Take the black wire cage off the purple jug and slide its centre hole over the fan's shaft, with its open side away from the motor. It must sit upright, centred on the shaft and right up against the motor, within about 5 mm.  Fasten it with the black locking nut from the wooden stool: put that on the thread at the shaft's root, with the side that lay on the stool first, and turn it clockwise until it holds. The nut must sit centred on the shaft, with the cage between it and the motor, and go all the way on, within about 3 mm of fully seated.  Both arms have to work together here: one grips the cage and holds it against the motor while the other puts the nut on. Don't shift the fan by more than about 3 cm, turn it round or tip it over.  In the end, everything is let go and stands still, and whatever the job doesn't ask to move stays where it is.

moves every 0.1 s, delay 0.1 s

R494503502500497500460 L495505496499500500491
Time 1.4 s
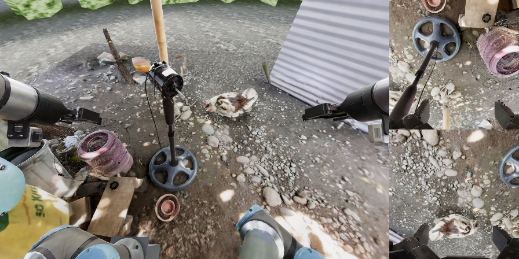C551 R596582326504587550400503503087 L411584327498587549400498501088

R488506503499495499460 L491510491498500500491
R466515507498487498460 L479524478495500499491
R451522509497481497470 L471534468493500498500
R431531511496473496485 L459547455490499498500
R425535510496470495494 L456552450490498498500
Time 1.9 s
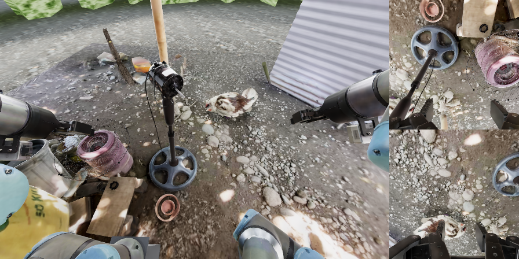C551 R581589329496588547402506481040 L401595317500591542400500500079

R418538509497467495500 L452556446489497498500
R419538508497467495500 L453556446490497498500
R418538507498468495500 L454556445490497498500
R418538507498468494500 L455557445491497498500
R418538507499469495500 L456556445491497498500
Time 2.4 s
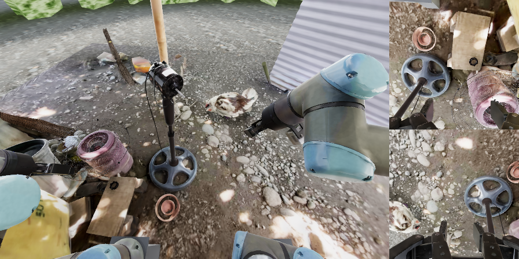C551 R540607332481591536428512432039 L378623290501597526400502495079

R419538507499469495500 L456556444491496498500
R419538506499471495500 L461550448492497498500
R419538506500471494500 L465545453493497498500
R418537506502472494500 L477530468496498499500
R418537506503472494500 L485521478497499499500
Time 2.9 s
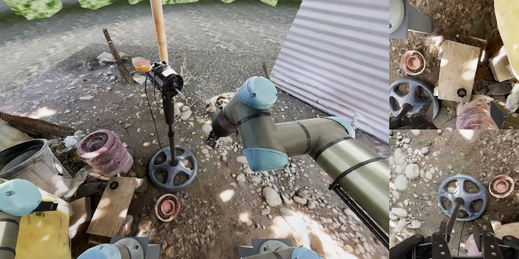C551 R507623335475593527463516409039 L363642270503599516401504490079

R419537505504473494500 L494508491
R419537505504473494500 L497505496
R419538504505473494500
R418538504506474494500
R419539503507475495500
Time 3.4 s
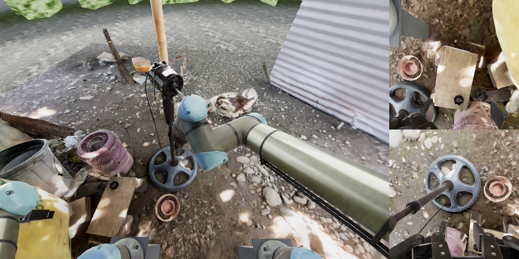C551 R470640337473594522506525403039 L362644268503599515401504490079

R419539502508476495500
R420540502508476496500
R419540502509476496500
R419540503509477497500
R418539502510477497500
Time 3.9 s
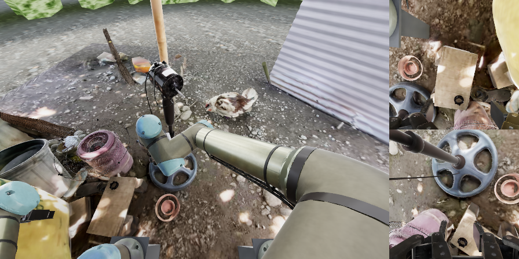C551 R430659337470592524545536418039 L362644268503599515401504490079

R419539503511478498500
R419539503512478498500
R420541502512478499500
R420542501512478499500
R432544503510483499500
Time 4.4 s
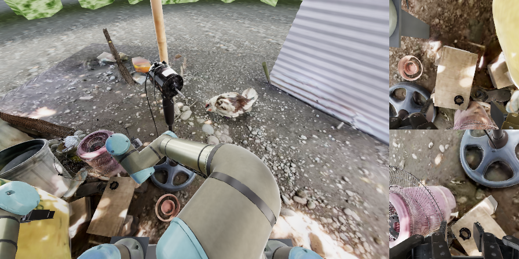C551 R398675338463588529568547443039 L362644268503599515401504490079

R442547506508487499500
R463542508505493500500
R475535509502496500500
R489522506
R493514504
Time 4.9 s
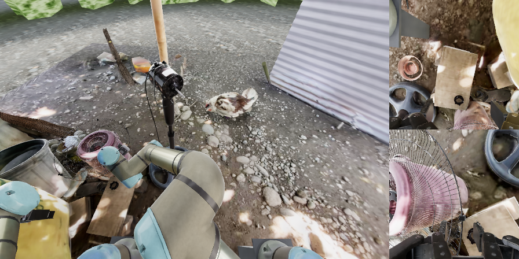C551 R380691342460586531574550455039 L362644268503599515401504490079

R498507501
R498503500
hold
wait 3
R500504501
R501507502500500499500
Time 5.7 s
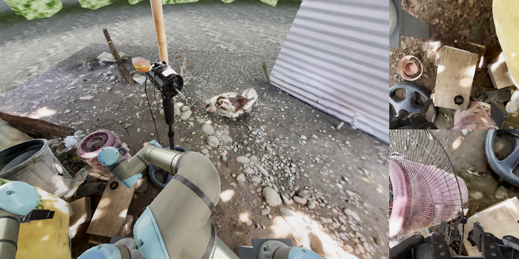C551 R380694342461587531574550455039 L362644268503599515401504490079

R500513504
R499517506500501498500
R497516506
R497511505
R498505502500500500460
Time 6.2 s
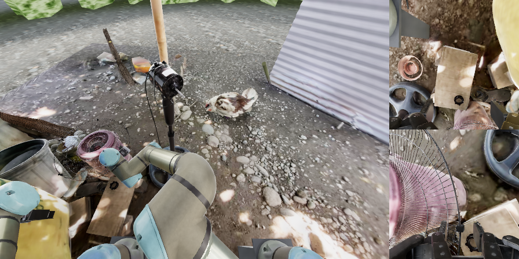C551 R379699344462587531575549455039 L362644268503599515401504490079

R500503501500500500460
R500500500500500500462
R500500500500500500477
R500501500500500500493
R500500500500500500494
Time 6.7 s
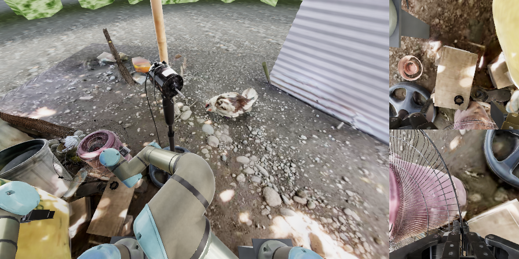C551 R379700344462587531575548455005 L362644268503599515401504490079

R500500500500500500495
R500500500500500500495
hold
R500496500
R500493500
R500481499
R500470499
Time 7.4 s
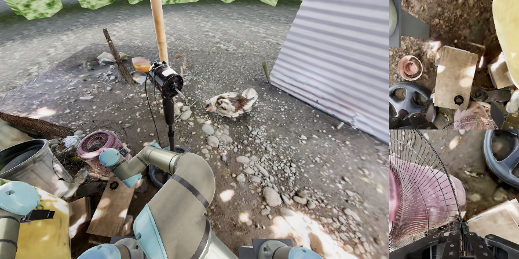C551 R379698344463588531575548454005 L362644268503599515401504490079

R504450498501498500495
R507439497501497499494
R522432500504491497494
R534435504506486495494
R547441506509480493494
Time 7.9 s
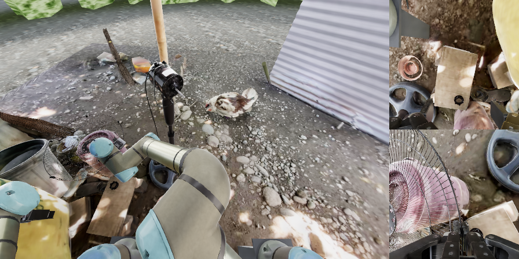C551 R388672344463588530582546467006 L362644268503599515401504490079

R549443506510478493494
R551445506512477493494
R550443506513478493494
R548441505514479493494
R546440504514479493494
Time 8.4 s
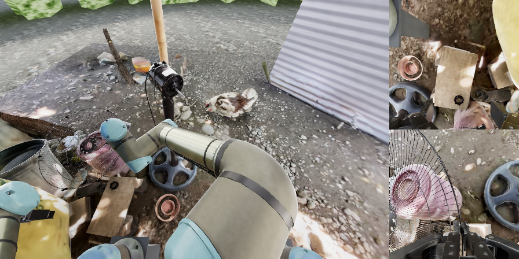C551 R410647346462586534592539506006 L362644268503599515401504490079

R545439504515480492494
R544438503516480492494
R543437502517481492494
R543437501517481493494
R544438499517482493494
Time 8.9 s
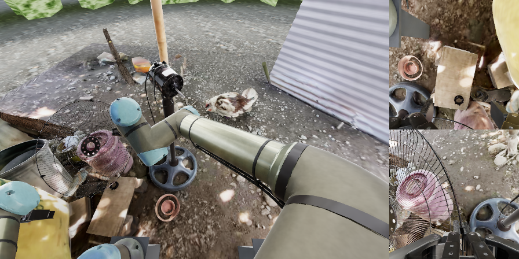C551 R427623348461582542589523539006 L362644268503599515401504490079

R545440497518483493494
R546441494518483493494
R547442492519484493494
R549443490519484493494
R550445488519485492494
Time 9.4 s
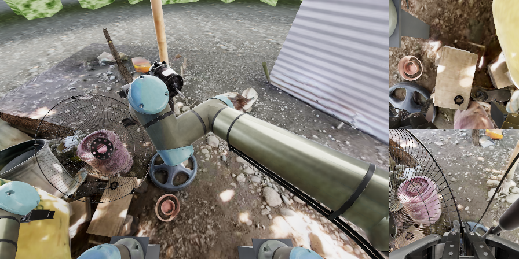C551 R448597345457573553577499564006 L362644268503599515401504490079

R552447487519485492494
R552448486519486491494
R554450485520486490494
R553450486521486489494
R554450487523485488494 L499504503499498500500
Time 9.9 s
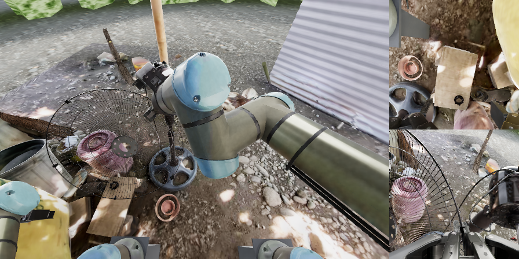C551 R474572339453560565555463575006 L362644268503599515401505490079

R553449489524484487494 L498508507499496499500
R549451493526484486494 L496524518497490498500
R544453497527484486494 L495536526496485496500
R537457502528484485494 L495553537494479496500
R533458504528484485494 L494559541493476496500
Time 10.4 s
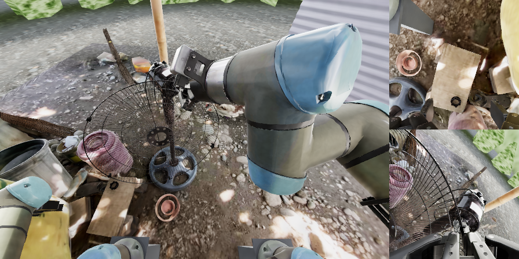C551 R494551338446542573525425562006 L360659278505599510405508469079

R529462506528485484494 L495564545493474496500
R527464507528486484494 L495563544493474497500
R523470507526488485494 L496564544494473498500
R520473506523490487494 L497565544494473500500
R513483503516493491495 L497565544495473500500
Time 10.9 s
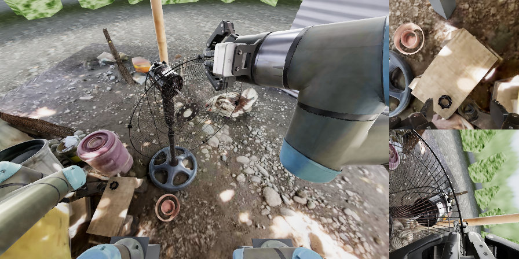C551 R504538341440527575498405532005 L358685296506600503423507436079

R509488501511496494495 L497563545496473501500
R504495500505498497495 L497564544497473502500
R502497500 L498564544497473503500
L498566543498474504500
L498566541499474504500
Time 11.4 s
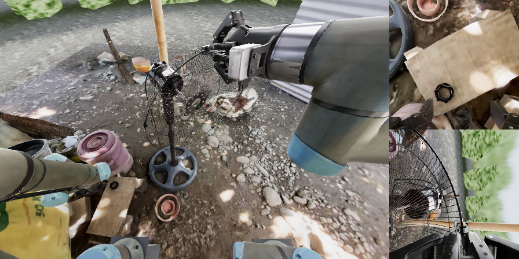C551 R506535341438523575492403523005 L357717318502600500460500408079

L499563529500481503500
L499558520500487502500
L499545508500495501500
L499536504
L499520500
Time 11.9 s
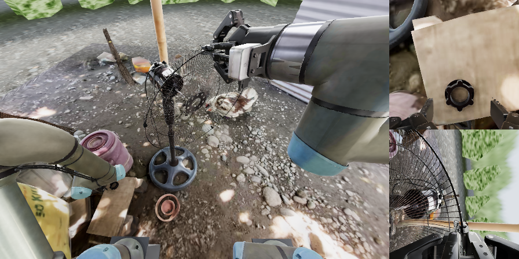C551 R506535341438523575492403523005 L357739325500600499474499403079

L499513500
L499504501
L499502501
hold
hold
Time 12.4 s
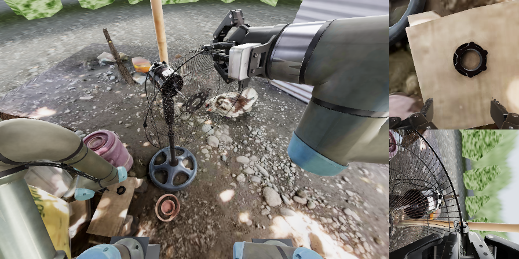C551 R506534341438523575492403523005 L357741325500600499474499403079

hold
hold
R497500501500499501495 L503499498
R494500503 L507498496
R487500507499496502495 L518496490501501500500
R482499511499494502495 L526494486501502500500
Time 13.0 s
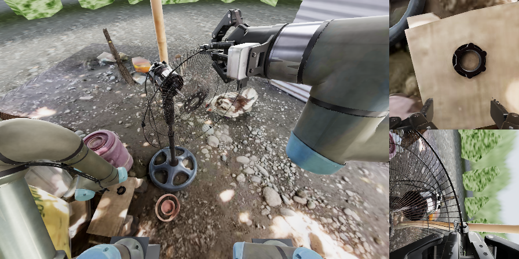C551 R503534342436522574493403523005 L360740323499600500474500404079

R480498516499495502495 L531497482
R480498519 L531502483500502499500
R482498522 L524504487
R482498523 L517504491
R483498522 L507502496
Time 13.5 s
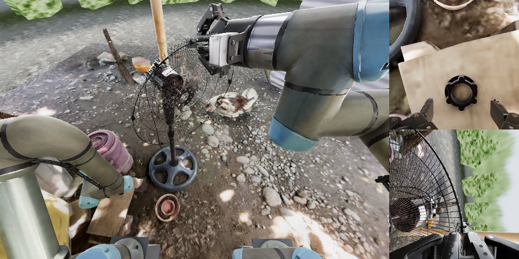C551 R495533351433521571493403523005 L370740317500600500471500404079

R483498521 L504502498
R488499516 L501501499
R492500511
R497501505
R498501502
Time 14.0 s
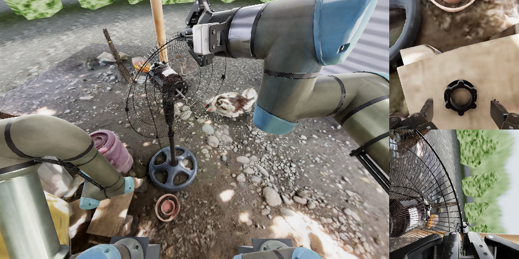C551 R490532356433521571493403523005 L371741317500600500471500404079

hold
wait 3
L500503500500501500492
L501506500500501500492
L501512500500501500492
L501516500
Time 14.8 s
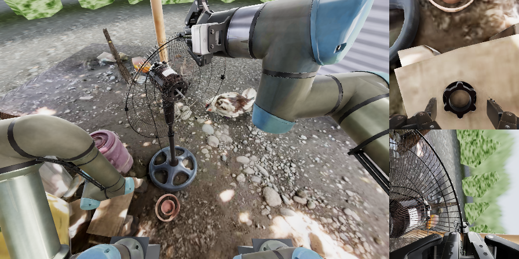C551 R490532356433522571493403523005 L371744316500600500471500404071

L500515500
L500511501
L500504502500501501460
L500500501500501501460
L499497501500500500460
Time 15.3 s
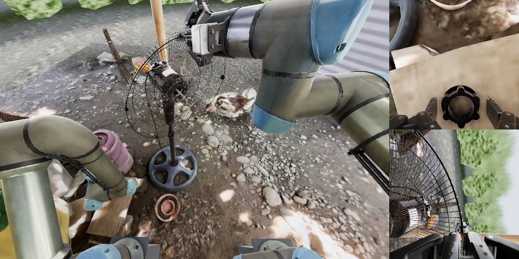C551 R490532356433522571493403523005 L372747316500600500470500405054

L499496501500500500460
L499497501500500500460
L499497501500500500460
L499499500500500500460
hold
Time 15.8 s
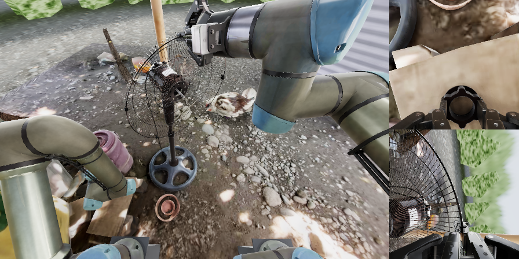C551 R490532356433522571493403523005 L371746316500600500470500404042

hold
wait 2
L500496501
L500492501
L502477503
L504466504
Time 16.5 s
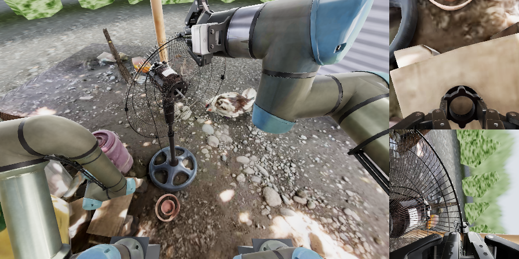C551 R490532356433522571493403523005 L371744316500600500470500405042

L522454515502504502490
L538451525502507504490
L558453532504510506490
L563457532505510506490
L569461526507511507490
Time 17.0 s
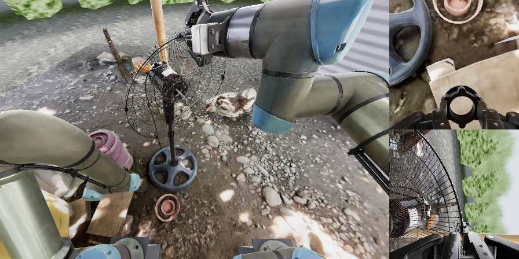C551 R490532356433522571493403523005 L389723327494600504460501408042

L570459523509512508490
L571458518512512509490
L571457518514512509490
L570457520517512507490
L570456521518511506490
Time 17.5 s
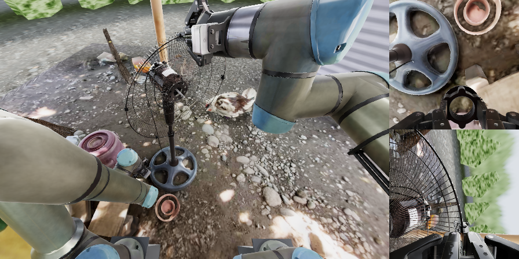C551 R490532356433522571493403523005 L421705336483596524443511419042

L569456522519510504490
L570454523518509503490
L568453522518508501490
L568451521519507500490
L566448516520506499490
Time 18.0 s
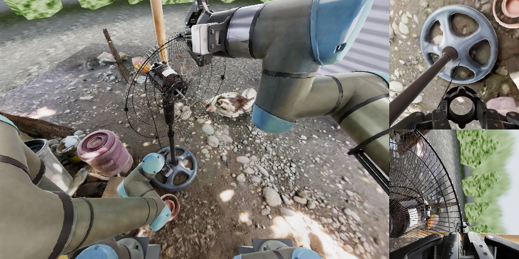C551 R490532356433522571493403523005 L452684346485584553432530433042

L566446512521507499490
L562440505523507498490
L559437501525507498490
L552431495528505495490
L547429492529505494490
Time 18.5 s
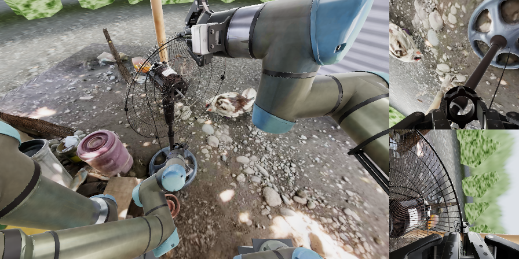C551 R490532356433522571493403523005 L481654349495555583427555459042

L538424489530503491490
L533421489530501490490
L524418489530497487490
L520416491529494486490
L512415494527487484490
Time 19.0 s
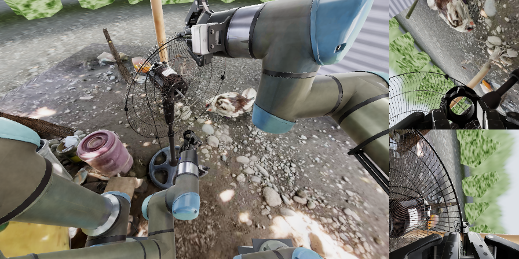C551 R490532356433522571493403523005 L494617344497512599440579489042

L508415497526482484490
L498422501523472482490
L492431504520466482490
L485454506514465483490
L484469505510468485490
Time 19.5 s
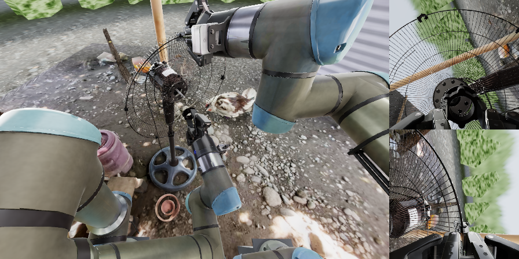C551 R490532356433522571493403523005 L492587345453486587466594496042

L488489502505477490490
L491495501503484493490
L496500500501493497490
L498500501500497498490
hold
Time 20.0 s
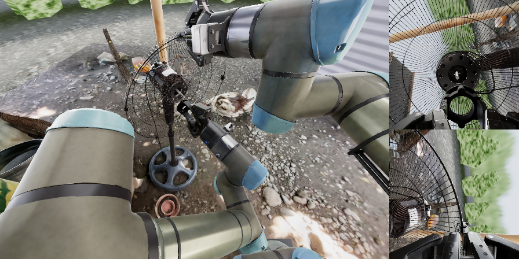C551 R490532356433522571493403523005 L489585345437488577475597494041

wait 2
R499499502 L501500503
R497498504 L502500507
R495497508 L504501516
R493497509501499501495 L506501523499499499490
R492497511 L502500529
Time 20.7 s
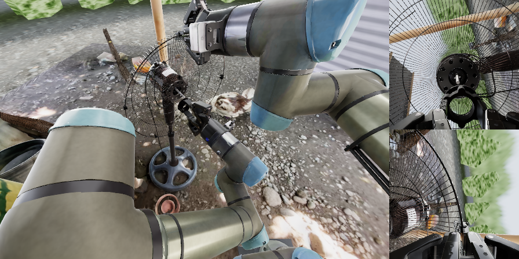C551 R489532359433521571493403523005 L490585351436489576475597493041

R491497510 L498499530
R490497510 L488498528
R491498510 L484498526
R492498509 L480497523
R494499507 L481497522
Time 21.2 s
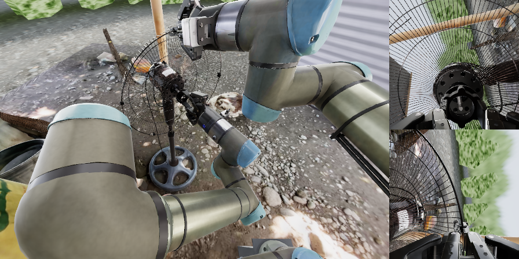C551 R485531363433520571494403522006 L485584362436490576475597493041

R496500504 L486497516
R498501502 L490498512
L495498505
L497499502
hold
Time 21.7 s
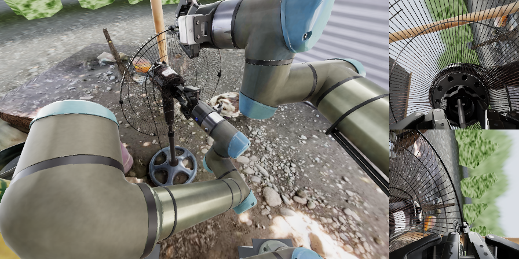C551 R484530364433520571494403522006 L481584367436490576475597493041

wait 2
L500499502
L499499503
L497498506
L495498507
L494498509
L493499508
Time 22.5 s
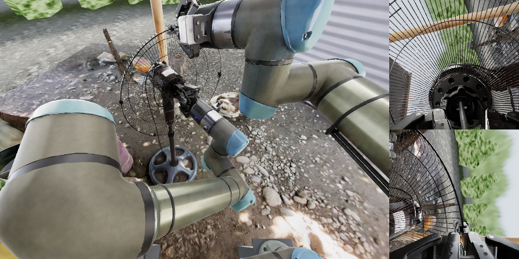C551 R484530364433520571494403522006 L479583370436490576476597493041

L494499507
L495499506
L497500504
L498501502
hold
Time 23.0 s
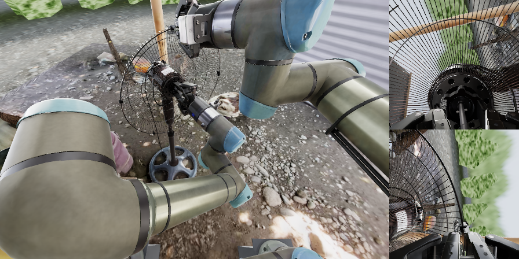C551 R484530364433520571494403522006 L478582371436490576476597493041

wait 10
R501500501 L499501501
R502499501 L498501502
R503497502 L498501502
R503496502 L498501502
R501498501 L499501501
R499500499
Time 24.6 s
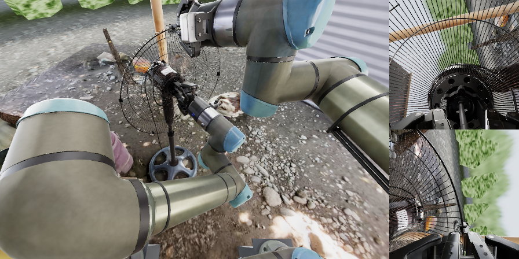C551 R485530365433521571494403523006 L478582372436490576476597493041

R498502498
R497504497 L499501501
R497505497
R496506498
R498504500
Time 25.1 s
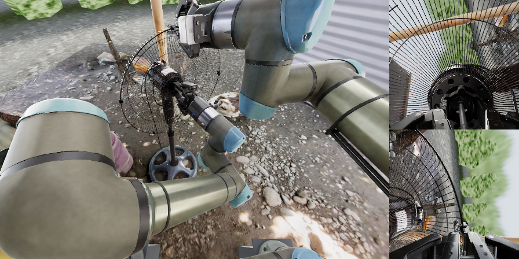C551 R484530364433520571494402521006 L478582372436490576476597493041

R500503501
R502502502
R502501502
R502501502
hold
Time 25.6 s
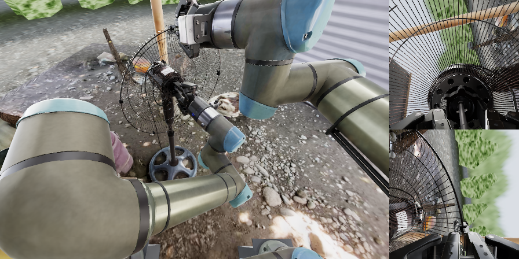C551 R484530364433520571494403522006 L478582372436490576476597493041

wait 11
R499501500
R499500500
R499499499 L499501501
hold
R499498499
R498498498
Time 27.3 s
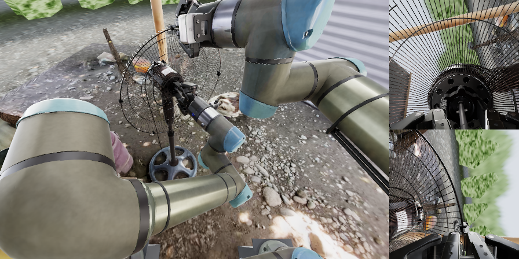C551 R484530364433521571494403522006 L478582372436490576476597493041

R498499498
R498500498
hold
R500501499
R500501500
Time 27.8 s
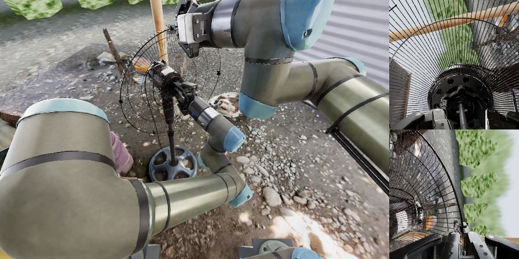C551 R484530364433521571494403522006 L478582372436490576476597493041

R501500500
hold
hold
hold
hold
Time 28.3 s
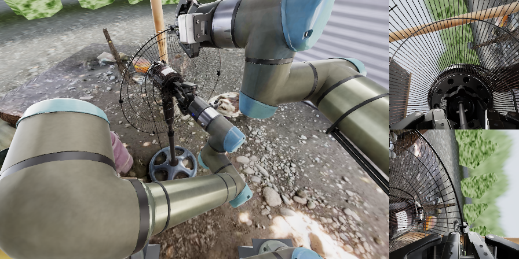C551 R484530364433520571494403522006 L478582372436490576476597493041

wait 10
R500499500
R501498500 L499501501
R501497500 L499500501
R501497500
R500496499
R500497499
R500497499
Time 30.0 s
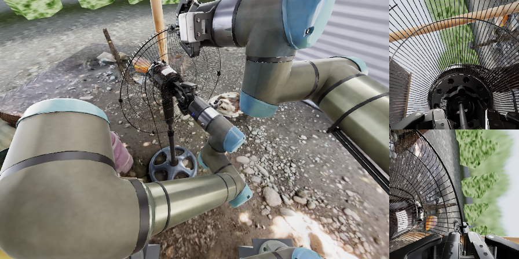C551 R484530364433521571494403523006 L478582372436490576476597493041

R500497499
R500497499
R500497499
R500497499
R500497499
R500497499
R500497499
R500497499
R500497499
R500497499
R500497499
R500498499 L499500500497499503490
R499500499 L499500500495498506490
L500500500487497515490
L500501500482497522490
L500501500475496530490
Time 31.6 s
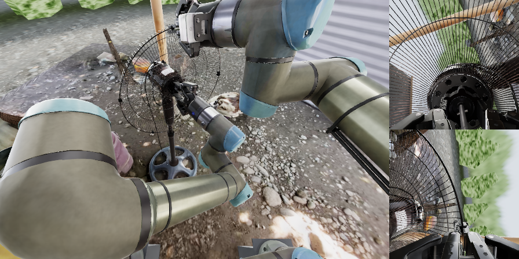C551 R484530364433521571494403522005 L478582372435490576457587475041

L500501500472496533490
L500500500470495536490
L500500500470495536490
L500500499470495536490
L499500499470495535490
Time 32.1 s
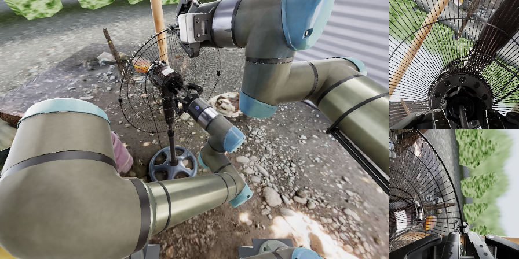C551 R484530364433521571494403522006 L478583372435489576428540444041

L500500499473496532490
L500500499476496528490
L500500499483498520490
L500500499488498514490
L500500500495499506490
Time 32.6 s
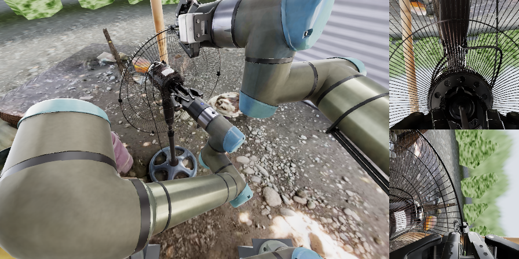C551 R484530364433521571494403522006 L478583371436490576425489435042

L500500500498499503490
hold
hold
hold
hold
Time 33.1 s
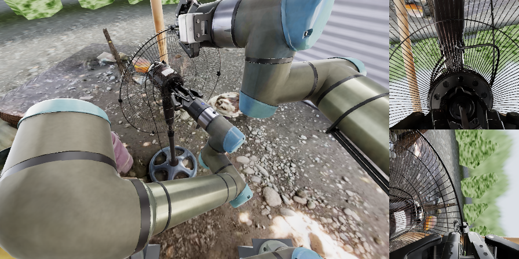C551 R484530364433521571494403522006 L478583371435490576426486435042

R501500500500500500530 L500500500500500500534
R501500500500500500530 L500500500500500500534
R500500500500500500530 L500500500500500500534
R500504502499500499518 L500500500500500500526
R502504501499501499506 L502501497500500500514
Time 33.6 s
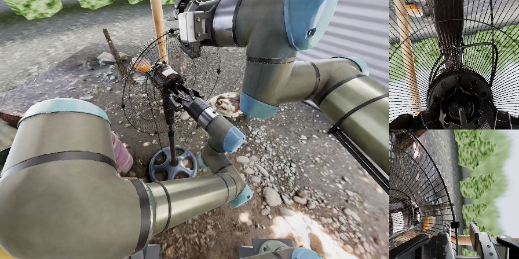C551 R484529364433520571494403521036 L478583371435490576426486435074

R504502498 L505501494
R509499491 L513502485
R513498486 L519503479
R519496480 L527504470
R522495478 L530505466
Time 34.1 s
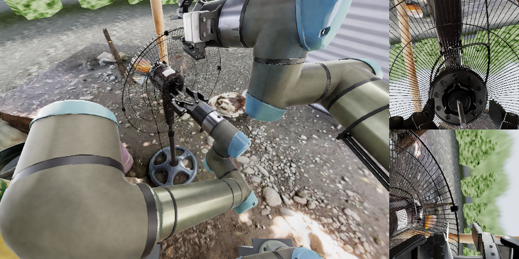C551 R488528360433521571493403522036 L483584364435490575426486434076

R521495479 L529505467
R517496482 L525505471
R511498488 L517503480
R508500491 L513502486
R504501496 L506501495
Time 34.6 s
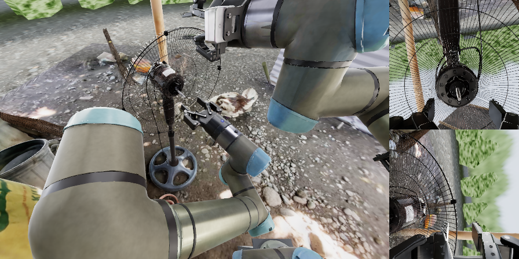C551 R495526352433520571493403522036 L493585353435490575426486434076

R502502499 L504501498
R500502501
hold
hold
hold
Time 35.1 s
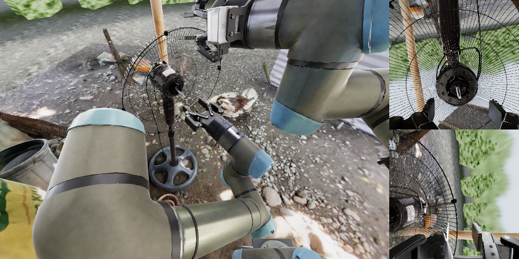C551 R496526352433521571493403522036 L494585352435490576426486434076

hold
hold
hold
hold
hold
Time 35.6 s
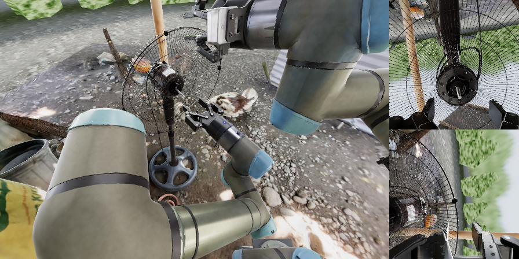C551 R496526352433521571493403522036 L494585352435490576426486435076

hold
hold
hold
hold
hold
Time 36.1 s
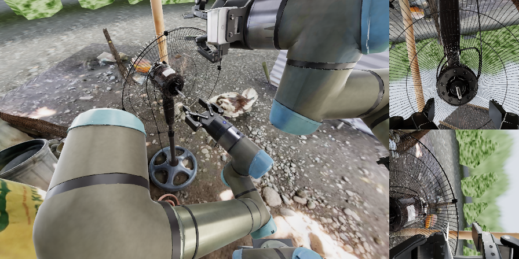C551 R496526352433521571493403522036 L494585352435490576426486435076

done
